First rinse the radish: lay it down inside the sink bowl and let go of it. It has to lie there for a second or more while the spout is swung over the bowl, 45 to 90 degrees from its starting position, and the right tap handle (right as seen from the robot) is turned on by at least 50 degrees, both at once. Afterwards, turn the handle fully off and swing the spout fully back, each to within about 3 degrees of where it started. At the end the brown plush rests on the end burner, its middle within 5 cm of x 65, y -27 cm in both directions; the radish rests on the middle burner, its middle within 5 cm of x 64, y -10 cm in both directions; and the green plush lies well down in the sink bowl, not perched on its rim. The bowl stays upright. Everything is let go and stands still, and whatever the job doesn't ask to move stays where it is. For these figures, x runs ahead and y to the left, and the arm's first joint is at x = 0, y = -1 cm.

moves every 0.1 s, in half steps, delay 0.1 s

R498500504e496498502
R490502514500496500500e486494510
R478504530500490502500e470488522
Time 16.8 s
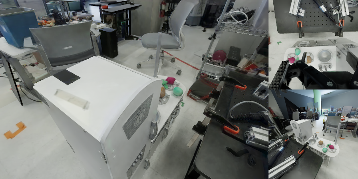C540 R583509346507600495438500422088e671423274

R462506552500484502500e450482538
R448510576498478502500e428476556
R436518600498472502500e406474576
R424530622498468502500e386476596
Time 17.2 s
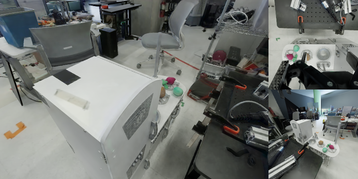C540 R579510351506600496444500417088e666422278

R416544640496464502500e372484614
R412562656496460502500e362494630
R410580670496456502500e356510644
R410602680496454502500e354528656
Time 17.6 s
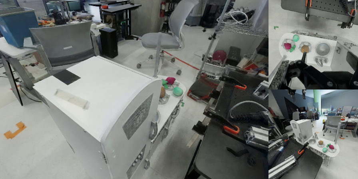C540 R570515366505600496457499410088e653419288

R414622688496450504500e356548666
R419644692498448504500e360570672
R429664692498448504500e370594674
R440682686498448504500e382614672
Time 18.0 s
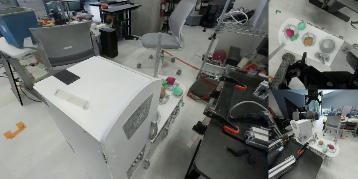C540 R559534394504600497483498401088e632425312

R452698678498448506500e396634668
R464710668500446506500e412652660
R478718656500448506500e428664648
R490722640500450506500e444674634
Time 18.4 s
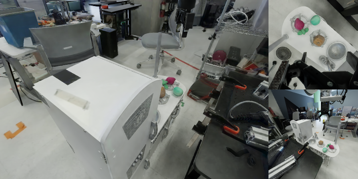C540 R555563418504600498509497400088e617442335

R500722624500452506500e460680618
R508716606500454508500e472680602
R516706590502456508500e486674586
R520692574502460508500e494666568
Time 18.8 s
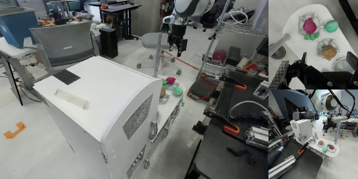C540 R559597433504600498533497406088e611465351

R520672560502464508500e502652554
R518648548502470508500e506636540
R514622538502474508500e508614530
R506592530502480508500e510590520
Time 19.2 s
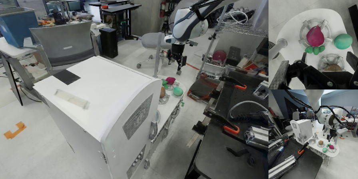C540 R565623440504600498549497413088e610485359

R498560524502486508500e508564512
R490532518502492508500e506538508
R486512514502496508500
R486502512502498506500
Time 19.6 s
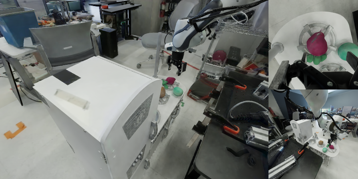C540 R567633442503600499554497416088e611494361

R488500508500498506500
R490500506500498506500
R490502504500498506500
R492504504
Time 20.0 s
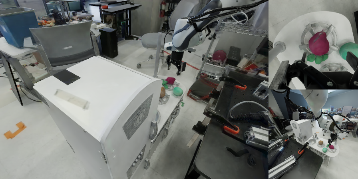C540 R567632443503600500555498416088e611495361

R496504504
R498504502
hold
hold
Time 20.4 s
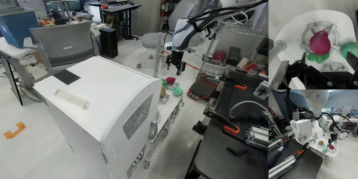C540 R566633443500600500555499417088e611495361

hold
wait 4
R498512500500506500500
R496526502500510500500
R494554504500516498500
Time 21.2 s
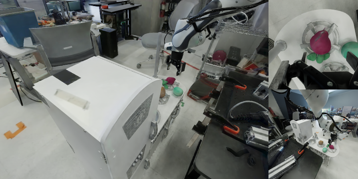C540 R566633443500600500555500416088e612497361

R492580508500520498500
R494594508502516498500
R496600506502512496500
R496584508502508496500
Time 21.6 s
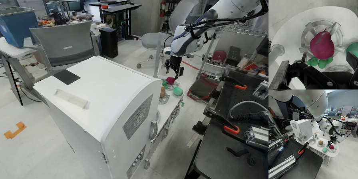C540 R565643443499600499550500413088e612505361

R496564510502508496500
R496542510502506496500
R496526508500506496500
R498510506498506494500
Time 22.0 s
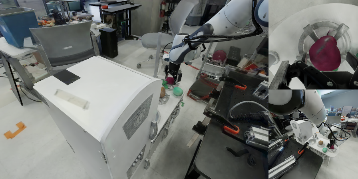C540 R565653443498600500549501413088e612517360

R500502502498506494500
R502496500498506494460
R504492498498504494460
R504494496498504494460
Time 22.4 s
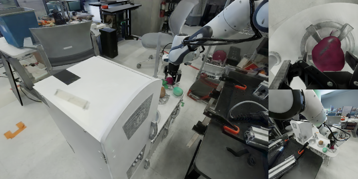C540 R564654444497600501549502413079e612520359

R504496494496504494460
R504496494498504494460
R506496492496504494460
R506484490496504494460
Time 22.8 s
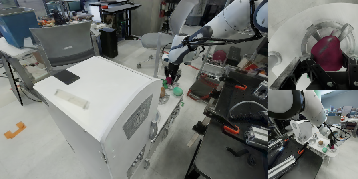C540 R564654445497600501549502413058e612520359

R506468488498504494460
R504438488498504494460
R506412482498502494490
R510394478498502494490
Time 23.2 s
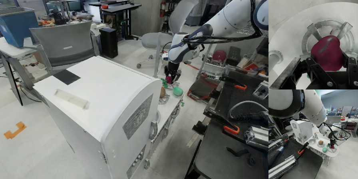C540 R563651445498600501548502412058e612517360

R516388474498502494490
R520406470498502494490
R522426468498502494490
R522454470500502494490
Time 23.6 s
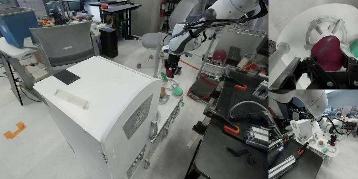C540 R562639445498600500548501412058e611505361

R520474474
R518486478
R516490484
R514490488
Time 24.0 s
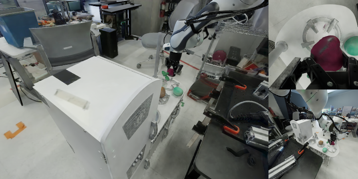C540 R563635443499600498548499412058e611498361

R512488492
R510488488
R510494486
R508502486
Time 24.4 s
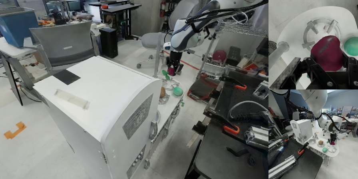C540 R564633443500600501547501412058e610496361

R506506490
R504508494
R502506500
R498504504
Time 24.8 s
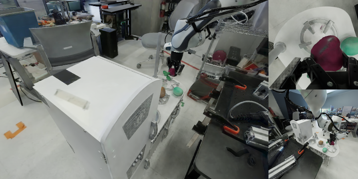C540 R565633441501600500547500412058e610494360

R498502504
R496500506
R496500506
R498502504
R498502504
R498502504
R498502504
R498502504
R488500486498504502490
R480498468498508504490
R468494442496516506490
R460492416496520508490
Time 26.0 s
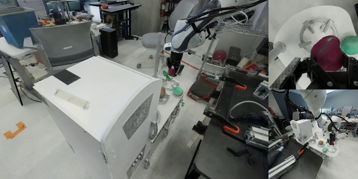C540 R564633440500600500546500411058e610494360

R458486404494522510490
R460480396492522510490
R464476392492524510490
R466474392492526510490
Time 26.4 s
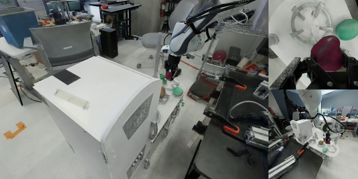C540 R556634429496600500536501407058e606489357

R478476414492520508490
R478478414492520506490
R476478412492520508490
R470478402492524508490
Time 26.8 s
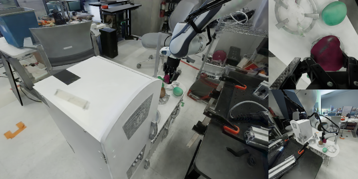C540 R552632419493600498528500404058e604484355

R476480418494518508490
R474480416494518506490
R472482414494520508490
R466482406494522508490
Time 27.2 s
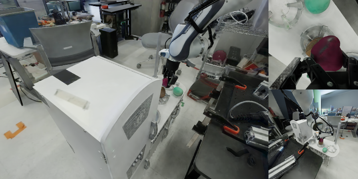C540 R546631407489599497518499402058e602479352

R474484424494516506490
R472490422496514504490
R466496422496514504490
R460502414496514506490
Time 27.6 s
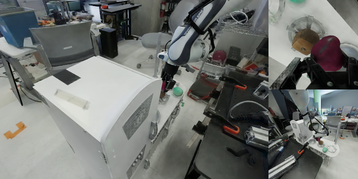C540 R541631396486599496511497401058e599477349

R468502430496512504490
R466510432496508504490
R462520436498508502490
R454530430498506502490
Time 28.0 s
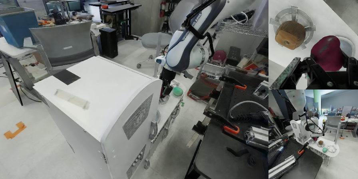C540 R535632386485599495507496400058e596477345

R462528444498506502490
R460542446
R456554452
R450566454
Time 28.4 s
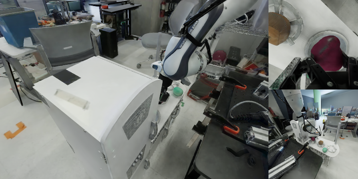C540 R530636377485599495506496400058e591479342

R454558468
R456570478
R458582488
R458592494
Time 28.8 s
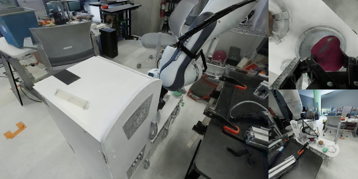C540 R525643370485599495506495400058e587486339

R464580498
R468578502
R474570506
R476564508
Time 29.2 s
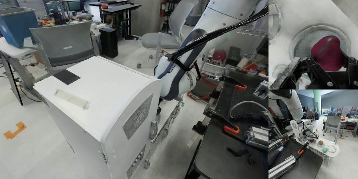C540 R521653369484599494505495400058e585496338

R480558508
R482550506
R484544504
R486538502
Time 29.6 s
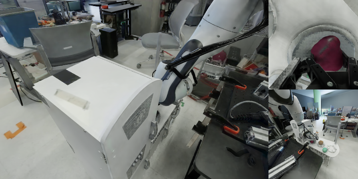C540 R520659369484599495505496400058e584503338

R488536502
R490534502
R492534502
R494528500
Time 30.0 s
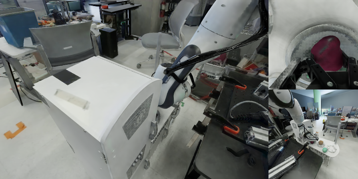C540 R518663369483598496505496400058e584507337

R496522500
R496516500498502498518
R496512498498502498518
R498512498498502498518
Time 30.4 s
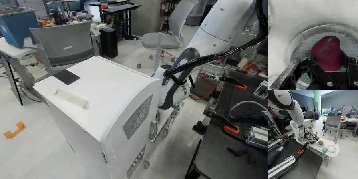C540 R518664370483598496505497400061e584509337

R498512496498500498511
R500508498
R500506500
hold
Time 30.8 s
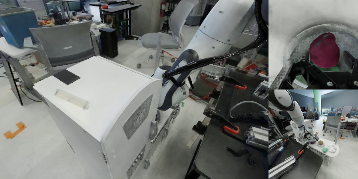C540 R518666369483599496504496400076e584510336

hold
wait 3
R504478500
R508460500
R514420502
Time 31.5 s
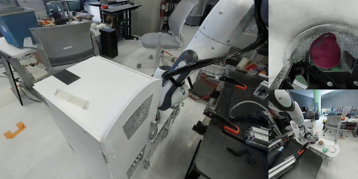C540 R517666370484599496504496400076e584510336

R524382502
R528348502498500500490
R532326502498498498490
R534362494498498498494
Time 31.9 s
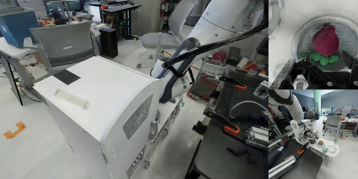C540 R516654372483598496503497400069e584500337

R536362490
R536360488496496496500
R532350498496494498500
R526338510496494500500
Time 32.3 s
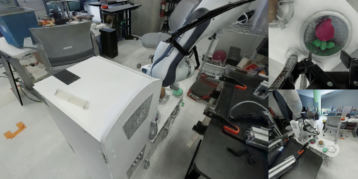C540 R516635374482598497503497400066e586483336

R514350540496490506500
R504368566494486510500
R498410580494482514500
R490448582492482516500
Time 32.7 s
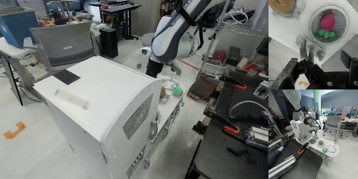C540 R514615382480598495505496400066e591470337

R478476580494480518500
R468520556496484514500
R458558534498486512500
R462562514498490508500
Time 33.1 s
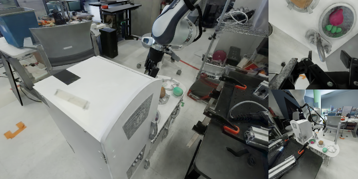C540 R513611394474596491512493401066e597471344

R460578500500492506500
R460582496500492504500
R468560502502494504500
R472550504504494504500
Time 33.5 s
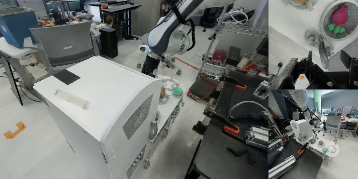C540 R509622393473596488513491401066e594482346

R476542506504494504500
R480528508506494504500
R484518510506494504500
R490508502504502504476
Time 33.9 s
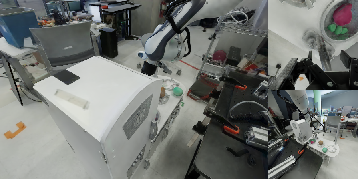C540 R507628392473595488513491401066e593488346

R494500496502508504476
R498496482498520506480
R500494468494532506489
R502494454492540506500
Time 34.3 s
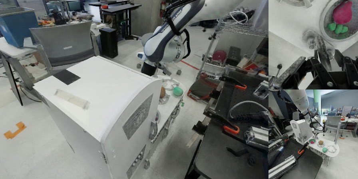C540 R506629391471595488509490401042e592489346

R504492446490544506500
R500488444490544506500
R496482442490544504500
R490478446490544504500
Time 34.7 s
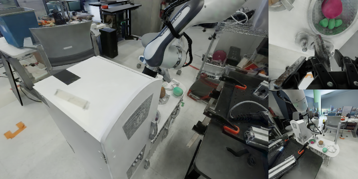C540 R504631384466593488489483402042e591489345

R486476450490542504500
R492474464494532502500
R492476470494528502500
R492476478494528502500
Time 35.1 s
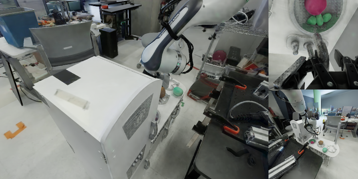C540 R501631378463592489471477407042e590488343

R492478480496526502500
R496478484498520502500
R496480486498516502500
R494480486498516502500
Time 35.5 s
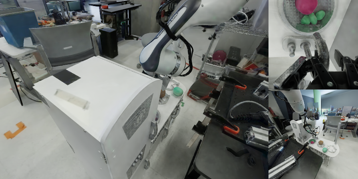C540 R499631375461591490462473412042e589488342

R492482488498518502500
R490482488500518502500
R488482488500518502500
R492484492500514502500
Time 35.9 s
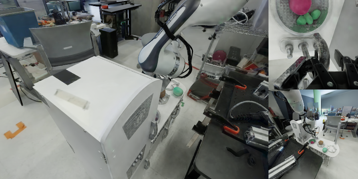C540 R497630374460591490456471415042e588488341

R496484496502510502500
R500484500504506502500
R500486502504506502500
R502486502504504502500
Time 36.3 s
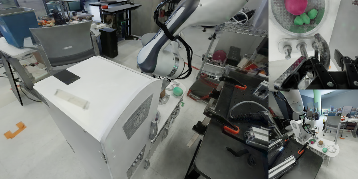C540 R496630373459591490453470417042e588488341

R502486502504504502500
R504488498
R506490496
R508490498
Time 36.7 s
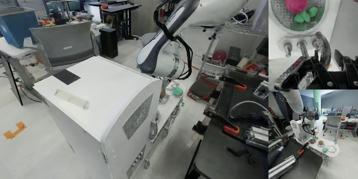C540 R496629373458591493452471417042e587488340

R506492500
R506494500
R504496500
hold
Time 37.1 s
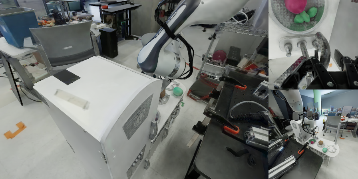C540 R496628373458590493451471418042e588487341

hold
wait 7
R506486502
R514468504
R532432506
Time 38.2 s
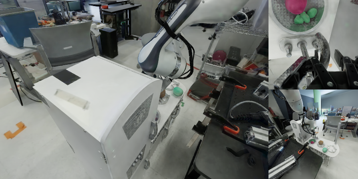C540 R497627373458591493451471418042e589485341

R548400510
R552410534498496496500
R552430558496492494500
R546458566494490492500
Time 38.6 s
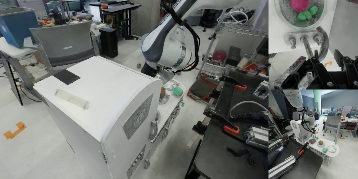C540 R500617377458590493451471418042e592478342

R538492578496488490500
R526516584496488490500
R512528590496488490500
R492554580496492492492
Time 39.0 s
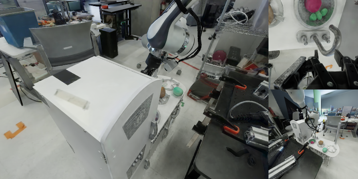C540 R507614388463592489454471416042e595474344

R478578570496494494492
R468596560498496494495
R460610542
R454616526
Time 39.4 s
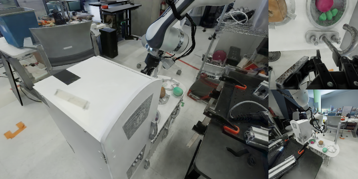C540 R508621397466593485457471415033e594484346

R452612514
R456586510
R460572510
R466560512
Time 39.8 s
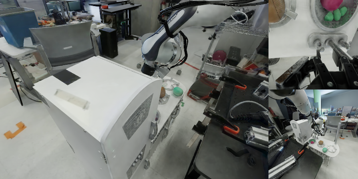C540 R504635397467593485457471415033e591499346

R470554512
R474550510
R476546508
R480536506
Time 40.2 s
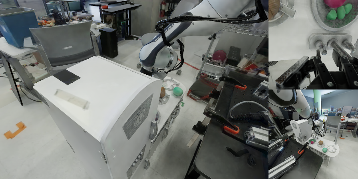C540 R501641397467593485457471415033e591507345

R482532506
R484530504
R486530504
R486532504
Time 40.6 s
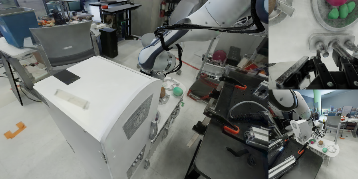C540 R500644397466593485457471415033e590512344

R488530504
R490526504
R490520504
R492514504
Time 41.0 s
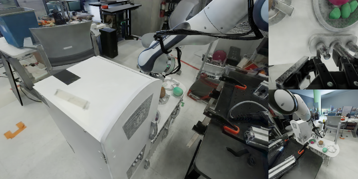C540 R499646397466593485457471415033e590516343

R492512504
R494510502
R496512502
R494510502
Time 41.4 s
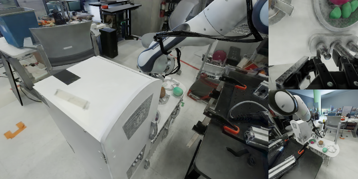C540 R499647397467593485457471415033e590517343

R494506502
R496502504
R498498504
R500498504
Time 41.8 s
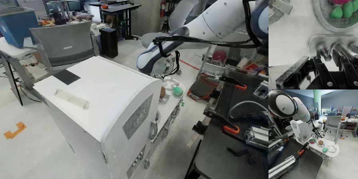C540 R498648397467594486456472414033e590519342

hold
hold
hold
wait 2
R502498498498498500466
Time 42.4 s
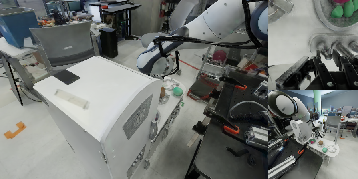C540 R498648398467594486456472414033e590520341

R502498498498498500466
R502498500500500500470
R500496500500500500475
R500496500502490502475
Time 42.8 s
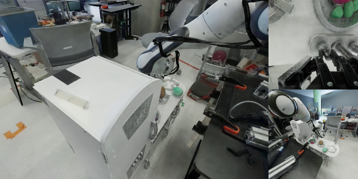C540 R498648398468594486457472414025e590520341

R500496500506480504475
R500496500510466506490
R500494500514454508490
R500494500516448510490
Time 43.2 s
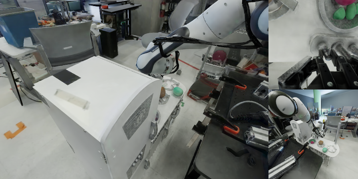C540 R498648398469594486465475410024e590520342

R500494500516444512490
R500494500518444512490
R500494500518442512490
R500494500518442512490
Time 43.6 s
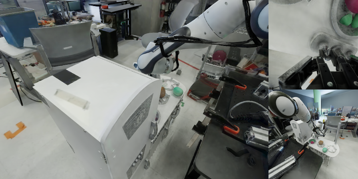C540 R498648398469594486491483402022e591520342

R500494500518442512490
R500494500518442512490
R500494500518442512490
R500494500518442512490
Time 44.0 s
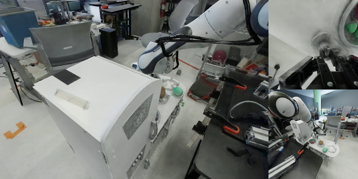C540 R498648398469594486519491402021e592520344

R498492500520442512490
R498492500518448512490
R498494500516454512490
R498494502510468510490
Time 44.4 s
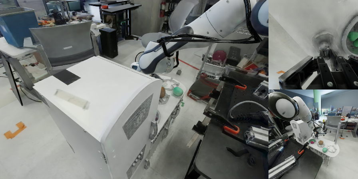C540 R498648397469594486544500410021e593520344

R498494502506480508490
R498494502504488506490
R498494502504492506490
R498494502504492504490
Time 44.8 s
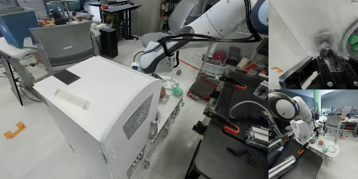C540 R498647397469594485551503414021e593520345

R498494502502494504490
R498494502
R498494502
R498494502
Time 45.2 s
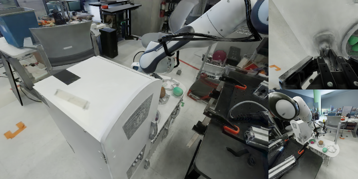C540 R498647397468594485554505416021e594520345

R498494502
R498494502
R498494500
R498494500
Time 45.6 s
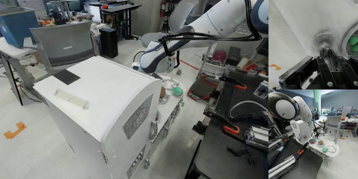C540 R498647397468593485554505416021e594520346

R498494500
R498494500
R498494500
R498494500
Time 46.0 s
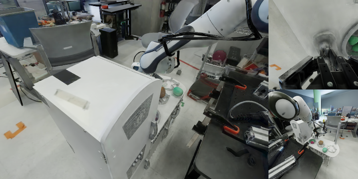C540 R498647397468593485554505416020e594520346

R498494500498510498490
R498494500494520496490
R498494500488534494490
R498492500484546492490
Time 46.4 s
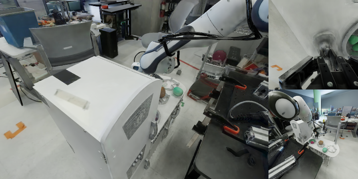C540 R498647397467593486550504414020e594519346

R498492500482552492490
R498492500480556490490
R498492500480556490490
R498492498480558490490
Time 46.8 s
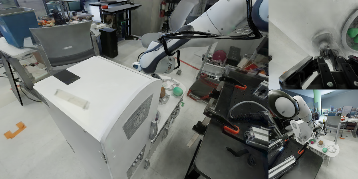C540 R498647398467593486529496405020e593519346

R498492498480558490490
R498492498480558490490
R498492498478558488490
R498492498478558488490
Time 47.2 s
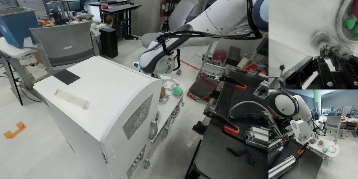C540 R498647398466593486503486401020e592518345

R498492498478558490490
R498492498478558490490
R498490498478558490490
R498490498478556490490
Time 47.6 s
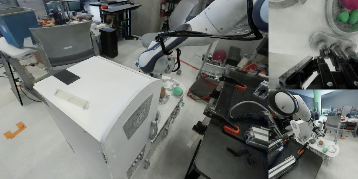C540 R498647398467593486479478405020e591517344

R498492498480550490490
R498492498482544492490
R498492498486534492490
R498492498488526494490
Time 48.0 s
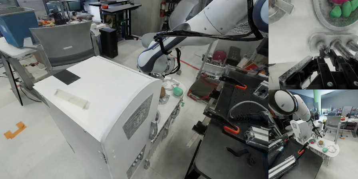C540 R498646398467593486455471415021e590516343

R498494498490522494490
R498494498490520496490
R498494498490518496514
R498492498490518496514
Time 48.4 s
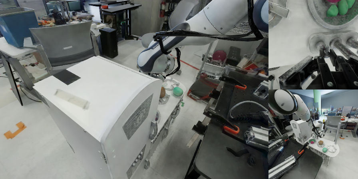C540 R498646398467593486448470420020e590515343

R498494498492516496514
R498500492492510496506
R502510480492506496500
R504520474492504494500
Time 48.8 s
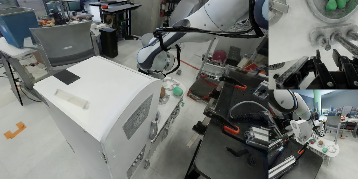C540 R497642401465593488444469423034e590514343

R506522474492504494500
R502518478494502496500
R498514486
R496510494
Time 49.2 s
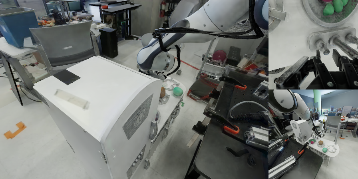C540 R498644398467593485442468425034e589514342

R498508500
R498506504
R496502504
R494500506
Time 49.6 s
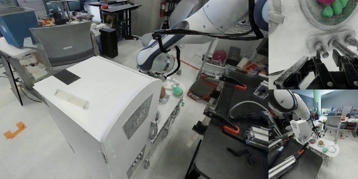C540 R499645397468593485441468426034e589514342

R494500506
R494500504
R496502502
hold
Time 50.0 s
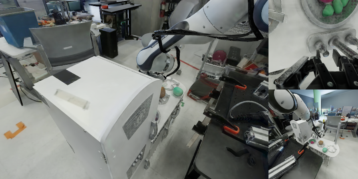C540 R498645398467593485441468426034e589515342

hold
hold
hold
hold
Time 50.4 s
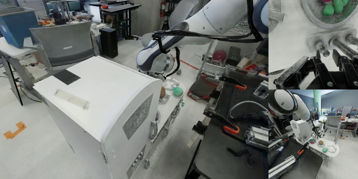C540 R498645398467593485442468426034e589515342

hold
R504478500
R506458500
R524422508
R544390514
R560360502500498498500
R570340486502494500500
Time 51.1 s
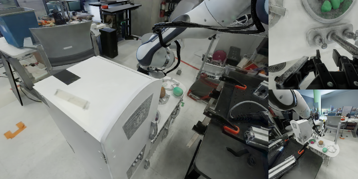C540 R498638401466593486441467426034e589508343

R562376474502494500500
R554394424508486504500
R548412386514480506500
R540434364518476508500
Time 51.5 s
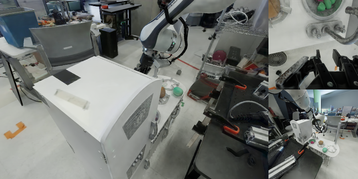C540 R502620400465593486443467425034e591489345

R538444360518474508500
R540448370518474508500
R542456410516480506500
R530488434514484504532
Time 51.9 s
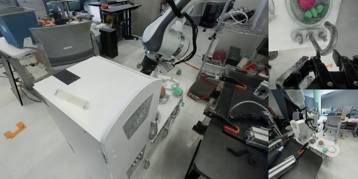C540 R501615382461591489453470417034e592476342

R514518450512488504532
R508522466510490504528
R494542478508492502519
R484560488508494502510
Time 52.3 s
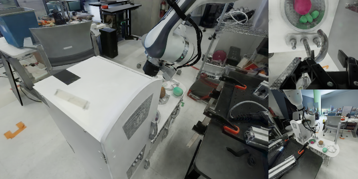C540 R503617375461591489457472414061e593475342

R482548498508496502500
R476546504510496504500
R474542506510496504500
R478530508510496504500
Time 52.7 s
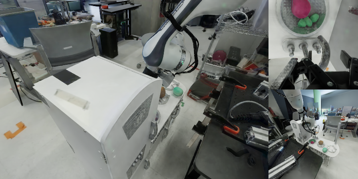C540 R502624373461591489457471415066e591481342

R482518508510496504500
R494506512512490502476
R504498516514482502476
R516494526516472500480
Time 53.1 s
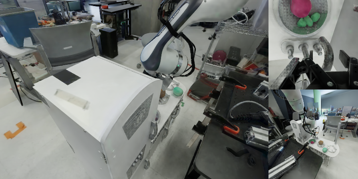C540 R500629373461591489458471414057e590486342

R528492536520462498490
R534494544520456496500
R536492548518452496500
R530490552518450496500
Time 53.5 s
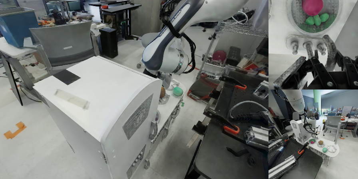C540 R503629378463592490471478407042e591486343

R524488554518448496500
R516490554518448496500
R508492552518448496500
R502494538514460498500
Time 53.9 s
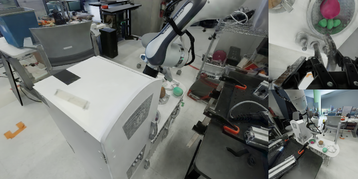C540 R506628386467594489492486401042e592486346

R496498534512464498500
R494500530512466498500
R494502530512468498500
R494502526510474498500
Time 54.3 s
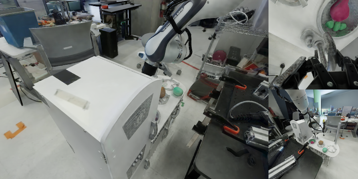C540 R506627390470595488507490401042e593488346

R494502522508476498500
R492502520508476498500
R492502522510476498500
R492502518508480498500
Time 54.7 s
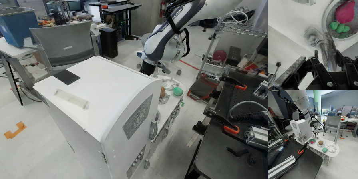C540 R505628393472595488516492402042e593490347

R494502518508480498500
R492502516508480498500
R494502514508482498500
R496500510508486500500
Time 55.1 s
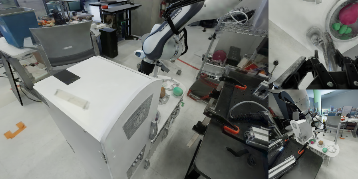C540 R504628395473595488521493402042e593491347

R496500510508490500500
R498500510508492500500
R498500510506492500500
R498500510506492500500
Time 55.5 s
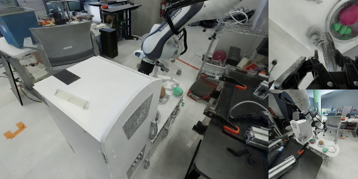C540 R504628395473595487524494403042e593492347

R498500510506494500500
R498500510504496500500
R498500510
R498500510
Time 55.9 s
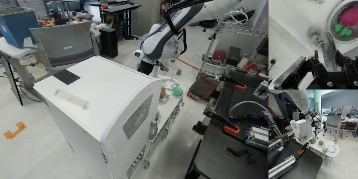C540 R504628395474596488527495404042e592492347

R498500510
R498500510
R498500510
R506490504502502500540
R514478498502502500540
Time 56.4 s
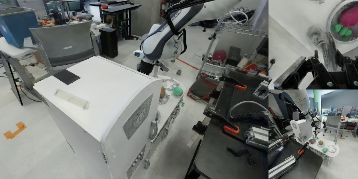C540 R504628395474596488527495404044e593492347

R532450504502502500540
R548422502500500500533
R576430504498504498523
R600450506498508496515
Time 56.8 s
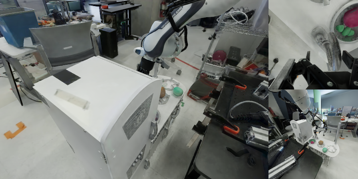C540 R505624399473596490527498404078e594489347

R614474502496512494505
R610496496496524490500
R598508492496536486500
R580510488496546482500
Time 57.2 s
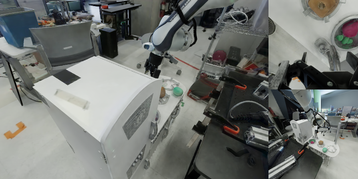C540 R518622405476597492521497402087e598483350

R566508484496552480500
R556506486498556480500
R554504486498558480500
R554506488498556482500
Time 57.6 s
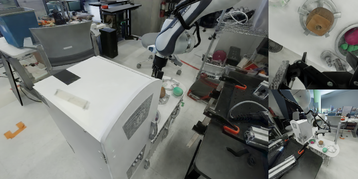C540 R528626408485599497499497400087e595482347

R554508488496552484500
R548508486496544486500
R544510482494540488500
R538512480492534490500
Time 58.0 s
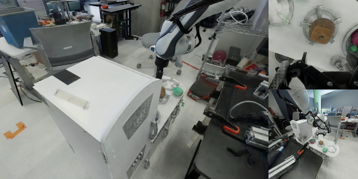C540 R533627411492600502478500402087e591483343

R534512478492532490500
R532512478492530492500
R526510478492526494500
R522510480492524494500
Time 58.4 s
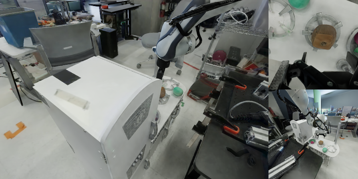C540 R537628412497600503467501405087e590483342

R522510480492524494500
R518508480494522496500
R512506478494518496500
R510506476492514498500
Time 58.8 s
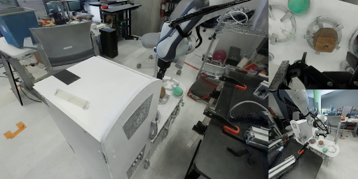C540 R539629412500600503462502408087e589484341

R508506476492512498500
R508506478492512500500
R508504478492512500500
R508504482494508500500
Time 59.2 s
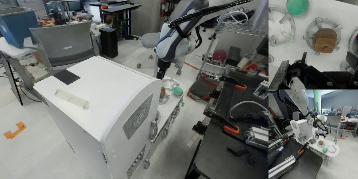C540 R539629411500600502459502409087e589484341

R506502486496506500500
R506500490
R504500492
R504498494
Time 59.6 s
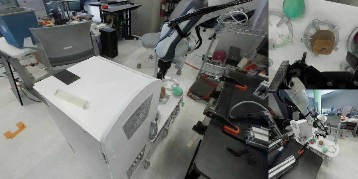C540 R539630410500600500456500410087e589484341

R504498494
R502496496
R502496498
R500494500
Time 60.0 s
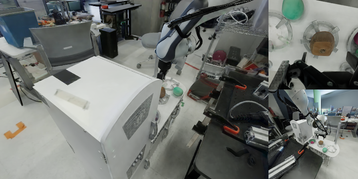C540 R540630409500600499456500410087e589484341

R500494500
R500494500
R500494500
R500496500
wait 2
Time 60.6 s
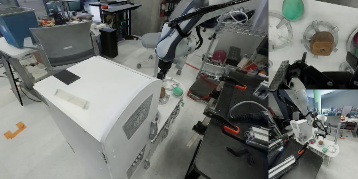C540 R540630409500600499456500410087e589483340

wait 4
R498518502
R498534500
R498564502
R496592504
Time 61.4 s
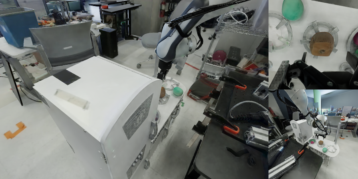C540 R541631409501600499456500410087e589484341

R494588508
R490598514
R486602520
R484592522
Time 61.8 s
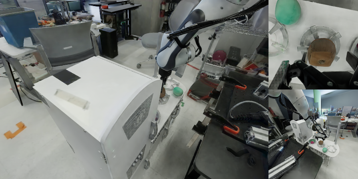C540 R542641407502600499457500410087e588491341

R482582522
R482564520
R482550520
R482534518
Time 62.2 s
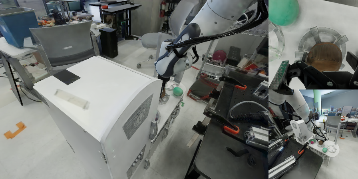C540 R542650407502600499457500410087e588500342

R484524516
R486516514500502504460
R488514512500504502460
R490514510500504502460
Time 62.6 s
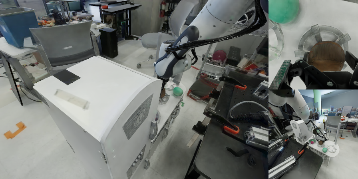C540 R541651408501600500458501409078e588502342

R492516508500502502460
R492516508498502502460
R492516508498502502460
R494498510498502502460
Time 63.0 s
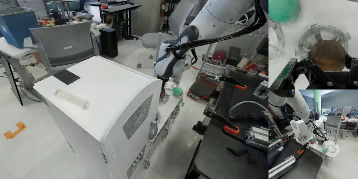C540 R541651409501600500457501410067e588502342

R496480510
R500446510
R504416510
R508410506
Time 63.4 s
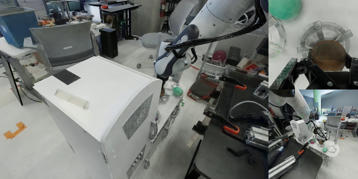C540 R540649411500600501457501410067e588501343

R516414496
R522438488494500496490
R524462482494498494490
R526480480494498494490
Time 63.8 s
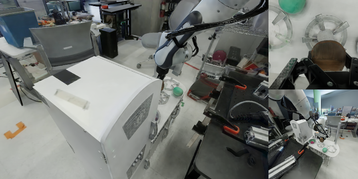C540 R538639413498600502455501411067e589494343

R524488482496496494490
R520490484496496494490
R518488486496496496490
R514486490496496496490
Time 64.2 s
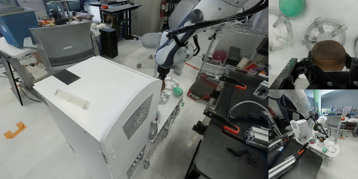C540 R540639412499600501455500411067e589492343

R510486494
R506490496
R504496500
hold
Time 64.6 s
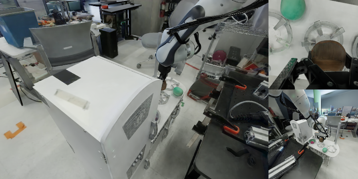C540 R541637411500600499456499410067e589490343

R500506502
R500506502
R498504504
R498504504
R498504504
R498504504
R498504504
R498504504
R508504518
R518502532504500502490
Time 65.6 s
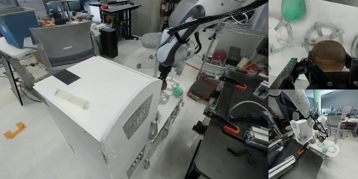C540 R542637411500600499456499410067e589489343

R534502554
R544500570
R542502572504500504490
R544502578504500506490
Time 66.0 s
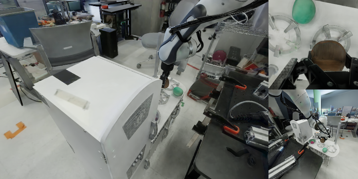C540 R547636417501600500457501410067e591490345

R544502580504500506490
R542504580506500506490
R544506584506500506490
R544508586506500506490
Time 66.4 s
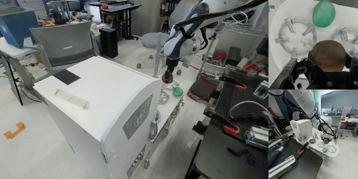C540 R556635428500600502456502410067e596491350

R542510584506500506490
R536532576504498504490
R530550566
R518556550502498504490
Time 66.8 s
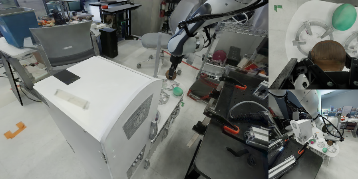C540 R564636438499600505456504410067e600494354

R504562534
R494560524
R488554518
R486546516
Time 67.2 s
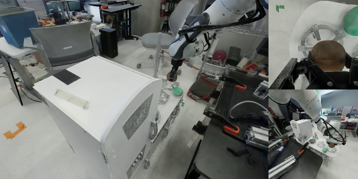C540 R567643442499600505457504410067e603503356

R488536514
R490530514
R492526514
R494526512
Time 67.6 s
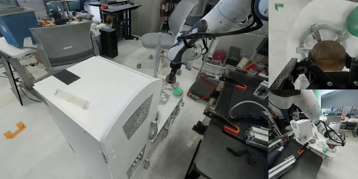C540 R566648442499600506458505409067e603508356

R494526512
R494522510
R494518510500504504490
R494512508500504504490
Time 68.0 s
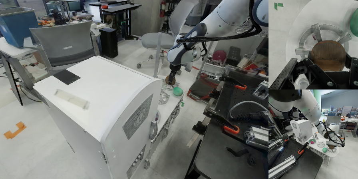C540 R566651443499600506458505409067e604512356

R494510508500504504521
R494508506500504504521
R496506506498504504521
R496506506498504504513
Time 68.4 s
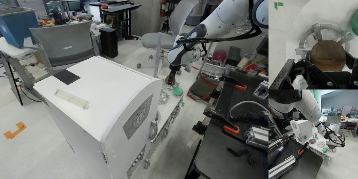C540 R566652443498600506458505409079e604513356

R496504504
R498502504
hold
R496500498
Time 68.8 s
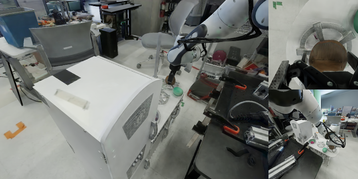C540 R566652444497600506457504410088e606514357

R498500496
hold
hold
hold
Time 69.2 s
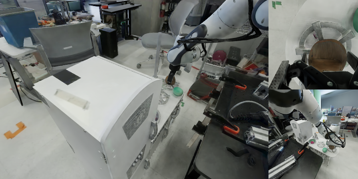C540 R565652444496600505456503410088e606514357

hold
R502478498
R504458496
R502418488
R502382478
R490388450500494500492
R480406422498488500492
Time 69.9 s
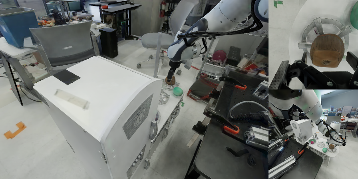C540 R563645445496600506456503410086e604508357

R474434400498482502495
R470462390500480502500
R472478390502478504500
R472486394502478504500
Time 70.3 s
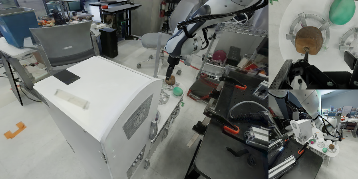C540 R557637434494600504461501408079e601495354

R486484420502482502500
R486482426502482502500
R480480426504480504500
R472480418504480506500
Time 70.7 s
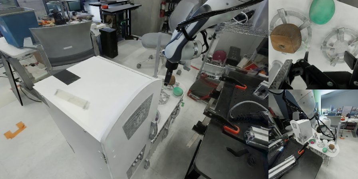C540 R551638422493600502468500405079e598490351

R482480434504482504500
R482482430504482504500
R480482428504482504500
R474484420504480504500
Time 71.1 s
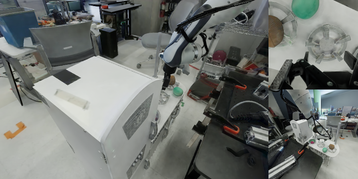C540 R545638412490600501475499403079e596488349

R484482436504482502500
R482482434504482502500
R480482432504480504500
R474482424504480504500
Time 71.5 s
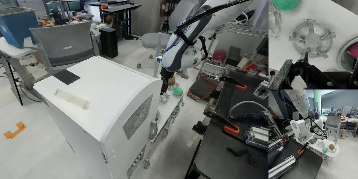C540 R539639401489599500482498402079e593486346

R484482440504482504500
R482484438506482504500
R480484434506480504500
R476486426506480504500
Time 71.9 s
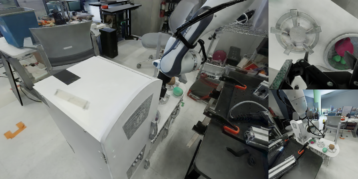C540 R533639392487599498489497401079e592485344

R484484442506484502500
R486484446506484502500
R490482454506484502500
R492482458506486504500
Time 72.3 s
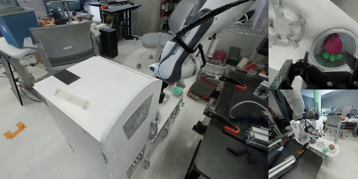C540 R527640381485599497496496400079e589485341

R496482464506486504500
R500482470506488502500
R504482478506490502500
R506482484506490502500
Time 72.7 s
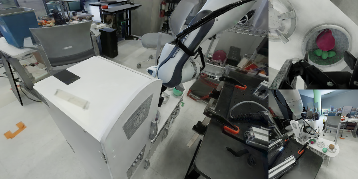C540 R524640375484599496501496400079e588485340

R506482486506492502500
R508482486506492502500
R508484486506492500500
R506484484506490500500
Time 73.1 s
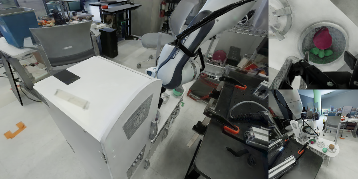C540 R522640372483599495502496400079e587485339

R508484488506492500500
R512484494506494500500
R516484500506494500500
R518484502506496500500
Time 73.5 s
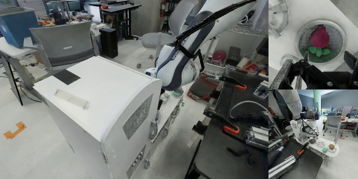C540 R521640370484599495504496400079e586485338

R518484504506496502500
R518484504506496502500
R516484502504496500500
R514486500
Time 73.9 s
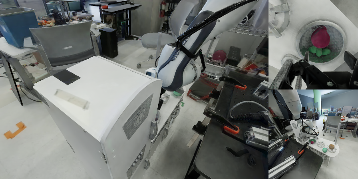C540 R522640370483598497505497400079e587484338

R508490502
R506496504
R502500504
R500504502
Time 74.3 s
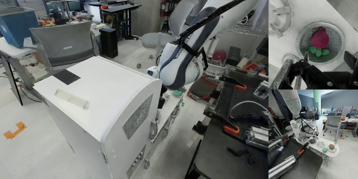C540 R524638370484599497507498400079e587482338

R498504502
R496504500
R496504500
R496504500
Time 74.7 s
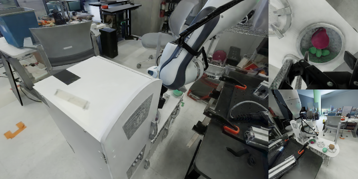C540 R524638371484599497506498400079e587482338

R496504500
R496504500
R496504500
R492524500
R488546498500502500500
R482574498500504500500
R476596498500506502500
R474604500500508502500
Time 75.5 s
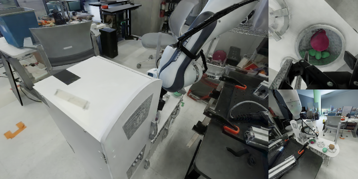C540 R524642370484599496506497400079e586486338

R470610504502508502500
R466612506502506502500
R466592508502506502500
R470580510502506502500
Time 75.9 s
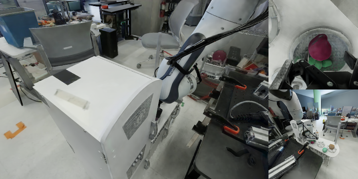C540 R522656368484599496505497400079e584498338

R474570510502506502500
R478554510502506500500
R480542508
R484528506
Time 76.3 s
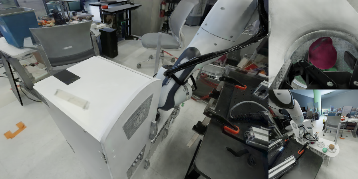C540 R520665369483598497504497400079e584508337

R488518506
R492510504500506498460
R496508504498506498460
R498508502498506498460
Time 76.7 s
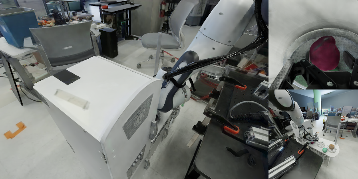C540 R519666369482598498504498400071e584511336

R498508500498504496460
R498508500498504496460
R500508500500502498460
R502490500500500498460
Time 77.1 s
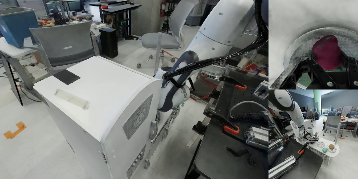C540 R519666370483598497502498400056e584511336

R506472502
R512436502
R518400504
R526370502
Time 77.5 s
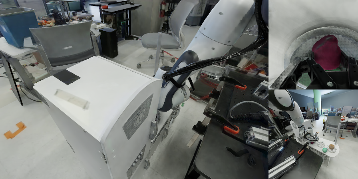C540 R518665370483599498502498400056e583509336

R534354498
R540370490
R544392484
R544426480
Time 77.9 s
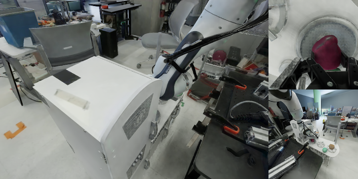C540 R518650373482598499502499400056e584496337

R538452478
R532468480
R526476484
R522476486
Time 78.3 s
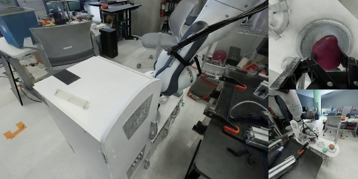C540 R520646372484599498502498400056e584490337

R518474490
R518476490
R516484488
R516494484
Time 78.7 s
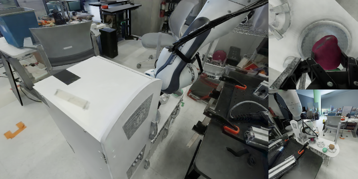C540 R521643372484599498501498400056e585487337

R512504486
R506508490
R500508498
R496506502
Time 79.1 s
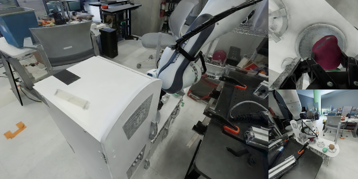C540 R523642370484599497502497400056e586485337

R494504506
R494504506
R494504504
R494504504
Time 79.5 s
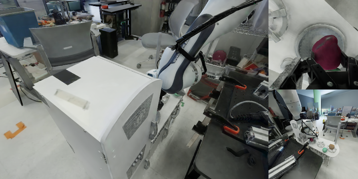C540 R523642370484599497503498400056e586485337

R494504504
R494504504
R494506502
R496506502
R498506500
R500506500
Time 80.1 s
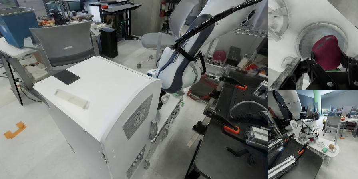C540 R523642370483599497502498400056e586485337

R500504500
hold
hold
hold
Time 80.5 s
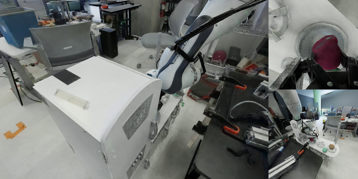C540 R523643370483599497502498400056e586486338

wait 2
R510498516500502498490
R520496532500504496490
R534494558500508494490
R548494576500510492490
R550492580498510490490
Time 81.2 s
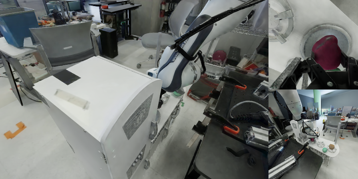C540 R525642375484599499500499400056e587486339

R552492582498510490490
R550490580498510488490
R550490580498510488490
R536492556498506490490
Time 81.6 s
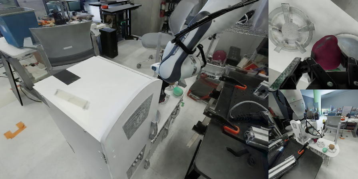C540 R532642388487599499494499400056e589486342

R536496558498508490490
R538502562498508490490
R542506572500510490490
R532506556500508492490
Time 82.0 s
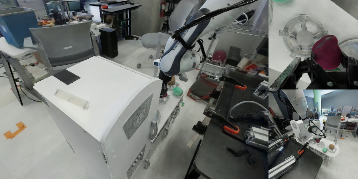C540 R537641398491600500491499400056e591487344

R520522544498508492490
R510534532498506492490
R504542528500504492490
R504542528500506494490
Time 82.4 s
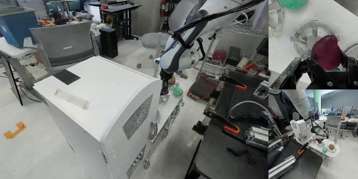C540 R540643404492600499489498401056e592491346

R504538526500506494490
R504532522500506494490
R502526518500504494490
R500522514500504494490
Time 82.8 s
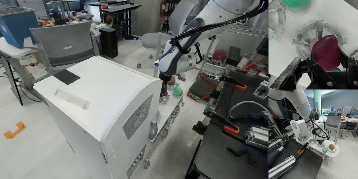C540 R540648407493600499488499401056e592497347

R500520512500504494490
R502520510500504494490
R504516510500504494490
R508512508500504494490
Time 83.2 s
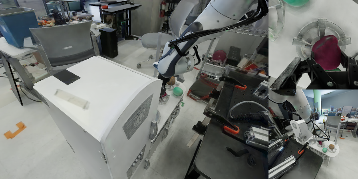C540 R539651408492600500488499401056e592500347

R510508506500504494531
R512508504500504492531
R512506502500504492531
R512504504500504492523
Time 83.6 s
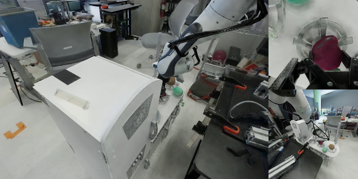C540 R539651408492600500488499401069e592501347

R508502504500504494513
R504500502
hold
hold
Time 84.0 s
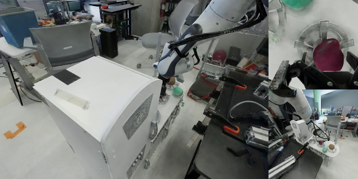C540 R540652409494600499486498401088e592502347

hold
hold
hold
hold
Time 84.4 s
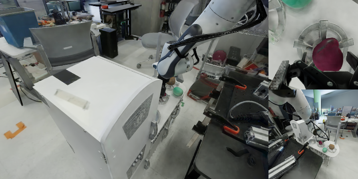C540 R540652408495600500486499401087e591501346

hold
R502482500
R502466500
R510432502
R520400502500504500500
R550398502498510498500
R578408500496518496500
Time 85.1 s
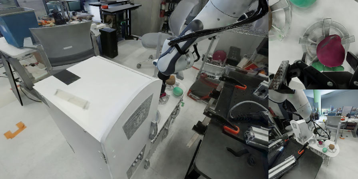C540 R540646411495600501485501401087e592498347

R590428494494520496500
R600448494494524496500
R602462494494526498500
R596470496494528498500
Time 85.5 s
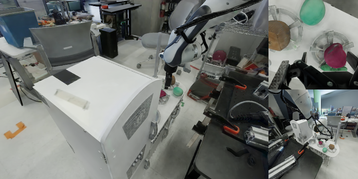C540 R552638415498600501476501403087e594488348

R566474492496520502500
R554474492498518502500
R544474490498516504500
R540474492500516502500
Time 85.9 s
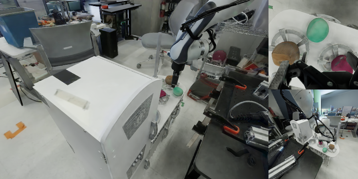C540 R563637417501600500467500406087e597484349

R538476494500514504500
R532476494500512504500
R526478492500510504500
R522478492500510504500
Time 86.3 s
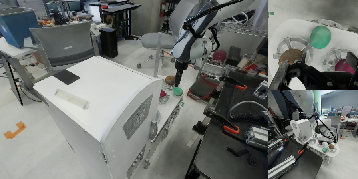C540 R568636418502600499463500407087e598483350

R520478492500510504500
R520480492500510504500
R520480492500510506500
R516480492500508506500
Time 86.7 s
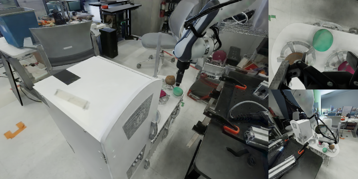C540 R571636419503600499459500409087e599482350

R512480490502506506500
R506480488502504506500
R502482488502504506500
R500482488502504506500
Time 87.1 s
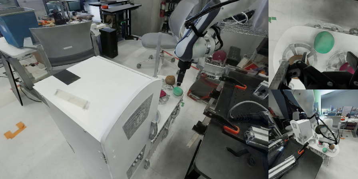C540 R573635419503600499458500409087e599482351

R500482490502504506500
R500484488
R498488488
R498494490
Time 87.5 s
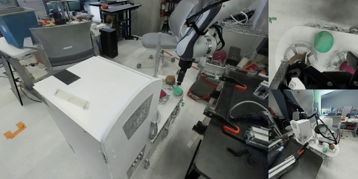C540 R573633418501600500455501411087e600480350

R500500494
hold
R502504504
R500504506
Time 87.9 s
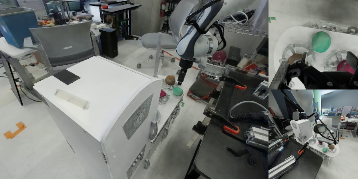C540 R573633417500600500456500410087e600478350

R498504506
R496504504
R496502504
R496502504
R496502504
R496502504
R498520504
R500536502
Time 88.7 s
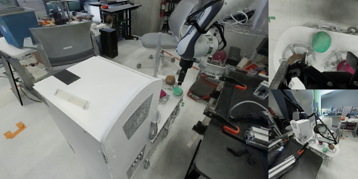C540 R573633417500600500456500410087e600478350

R502566502
R504592504
R504586506
R502594508
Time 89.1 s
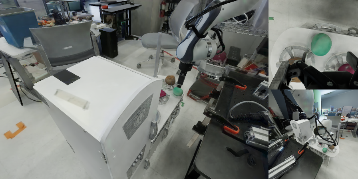C540 R573639416500600499456499410087e600483352

R498596510
R496584512
R496574512
R496558512
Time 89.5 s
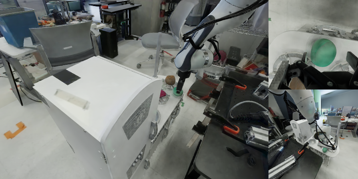C540 R574650416500600499456499410087e600493353

R494544510
R494528510
R496518508
R498510506500500500460
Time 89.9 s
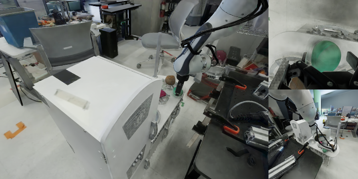C540 R574655417500600499456499410087e600498354

R498506504500500500460
R500506502500500500460
R500506500500500500460
R502508498500500500460
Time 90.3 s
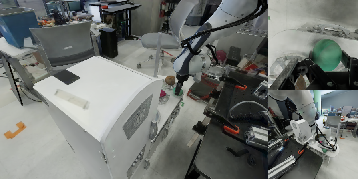C540 R573655417500600500456500410061e600499354

R502508498500500500460
R502494496500500500460
R502478496500500500460
R500450492
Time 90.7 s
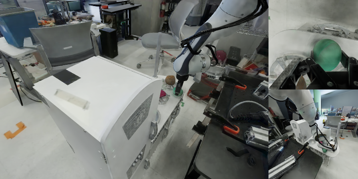C540 R573655418500600500456500410059e600498354

R502420486
R504400480
R506390472
R510404468
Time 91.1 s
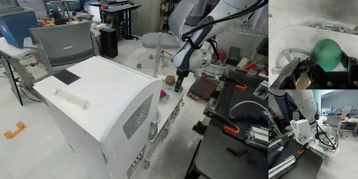C540 R572647419498600501456500410059e600492354

R512424464496500496490
R516452464496500494490
R518472468494500494490
R520484472496500494490
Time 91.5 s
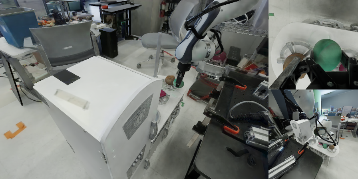C540 R571637418497600502456500410059e601483352

R518490478496500494490
R516490482496500494490
R514488484496500494490
R512488486
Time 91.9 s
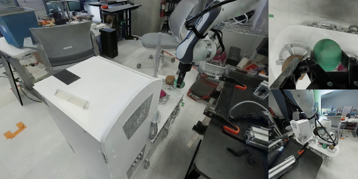C540 R572637417498600501456500410059e601482352

R508488490
R504492494
R502496496
hold
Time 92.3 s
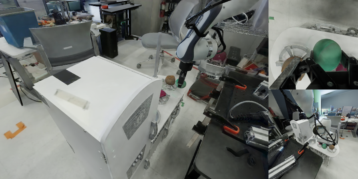C540 R573636415500600499457500410059e600480350

R502504500
R500504502
R498504502
R498504504
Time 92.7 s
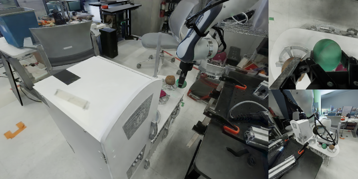C540 R573635415501600499457499410059e600479350

R498504504
R498504504
R498504504
R498504504
R486502490502494504490
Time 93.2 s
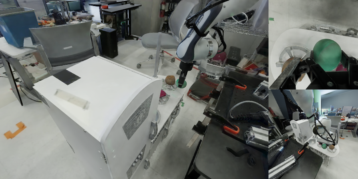C540 R573635415501600499456499410059e600479350

R472500476500488506490
R452496454500482510490
R440490438502474512490
R442486436502472512490
R444480432504470514490
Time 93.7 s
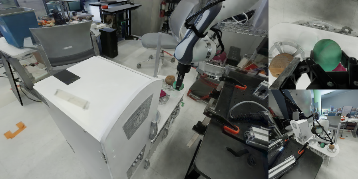C540 R566636409497600497461497408059e599479349

R444476432504468514490
R442472428504468516490
R440476428502470516490
R440478432502470514490
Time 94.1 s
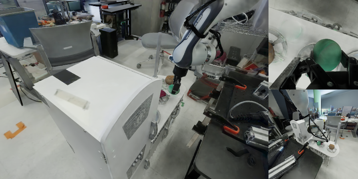C540 R556635398492600496474494404059e598477348

R440482436504472514490
R436492440504476512490
R434500442506478510490
R432506444506480508490
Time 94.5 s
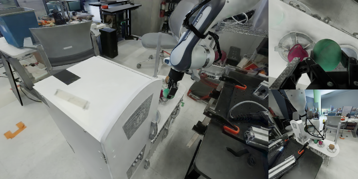C540 R546634387487599494484491402059e597476346

R428518450508484506490
R424532452508488506490
R420542458508492504490
R416554466506496504490
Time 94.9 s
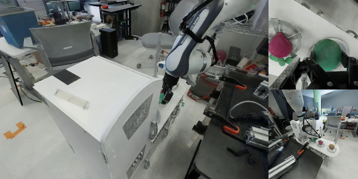C540 R537635377485599492491491401059e593477343

R416562474506498504490
R418568480508500504490
R428582492508500504490
R436592498508500502490
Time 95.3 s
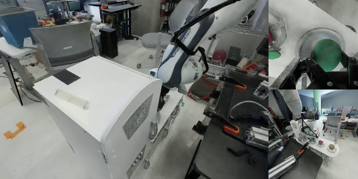C540 R527641370485599492492491401059e587483339

R444596506506500502490
R458578512506500502490
R466570514
R474562516
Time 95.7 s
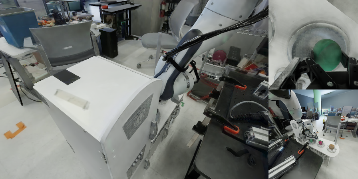C540 R520653367484599494492492401059e583496335

R476556516
R480552514
R482546512
R484540510
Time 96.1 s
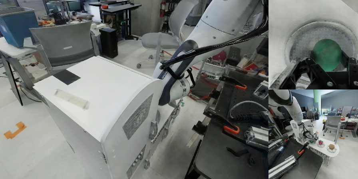C540 R518660368484598494492492401059e582504335

R486534510
R488532510
R490530508
R490528508
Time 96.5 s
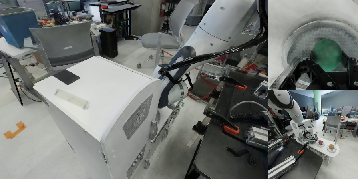C540 R516663368483598494492492401059e582509334

R492524508
R494520508
R496514508504498500514
R496512508504498500514
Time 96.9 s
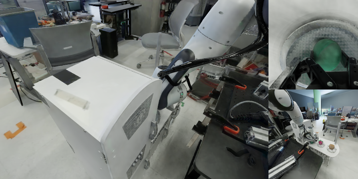C540 R516665368483598494492492401059e582511334

R496510508504498500514
R496508508504498500507
R498508506
R498508504
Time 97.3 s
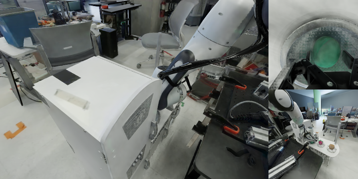C540 R515666368483598495492493401073e582512333

R500506504
hold
hold
hold
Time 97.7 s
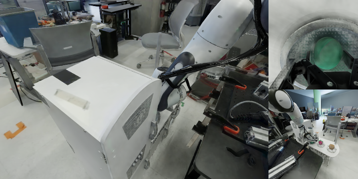C540 R515667369484599495493494400073e582513333

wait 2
R502482500
R506466500
R512430502
R520398500
R534368496
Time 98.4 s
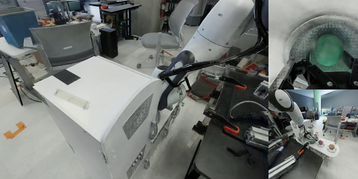C540 R514664370483598497492495400073e582510333

R546348492
R556348486494500496500
R562354480494500496500
R560382474494500496500
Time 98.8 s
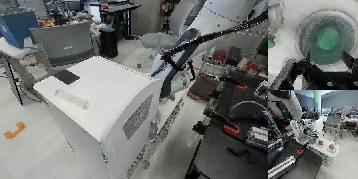C540 R515647373482598498492496400073e583495335

R554408470494500498500
R546440470494498498500
R536462474
R526476476
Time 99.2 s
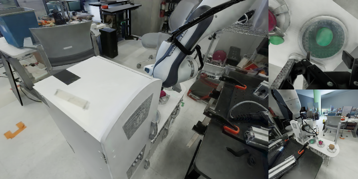C540 R520636372484599497491496400073e585482335

R520480480
R516482482
R514480484
R510480486
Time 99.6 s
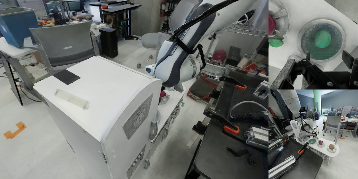C540 R521636371485599497491495400073e585480335

R506484492
R504490496
hold
hold
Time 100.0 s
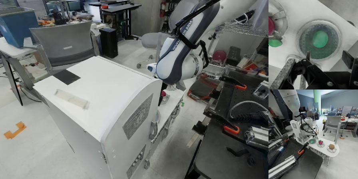C540 R523633369484599495492494401073e586477335

R498506500
R496506502
R496506502
R496506502
R496506502
R496506502
R496506502
R496506502
R496506502
R496504502
R496504502
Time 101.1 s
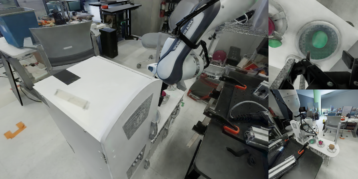C540 R523633369484599495492494400073e587477335

R494502504
R496500502
R496500502
hold
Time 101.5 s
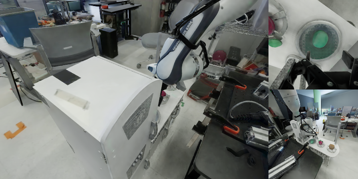C540 R523633369483598495492494400073e586478335

hold
hold
hold
hold
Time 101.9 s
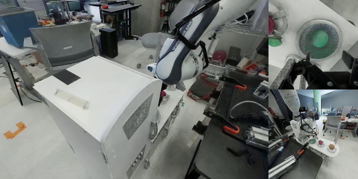C540 R522633369483598495492494400073e586478335

done
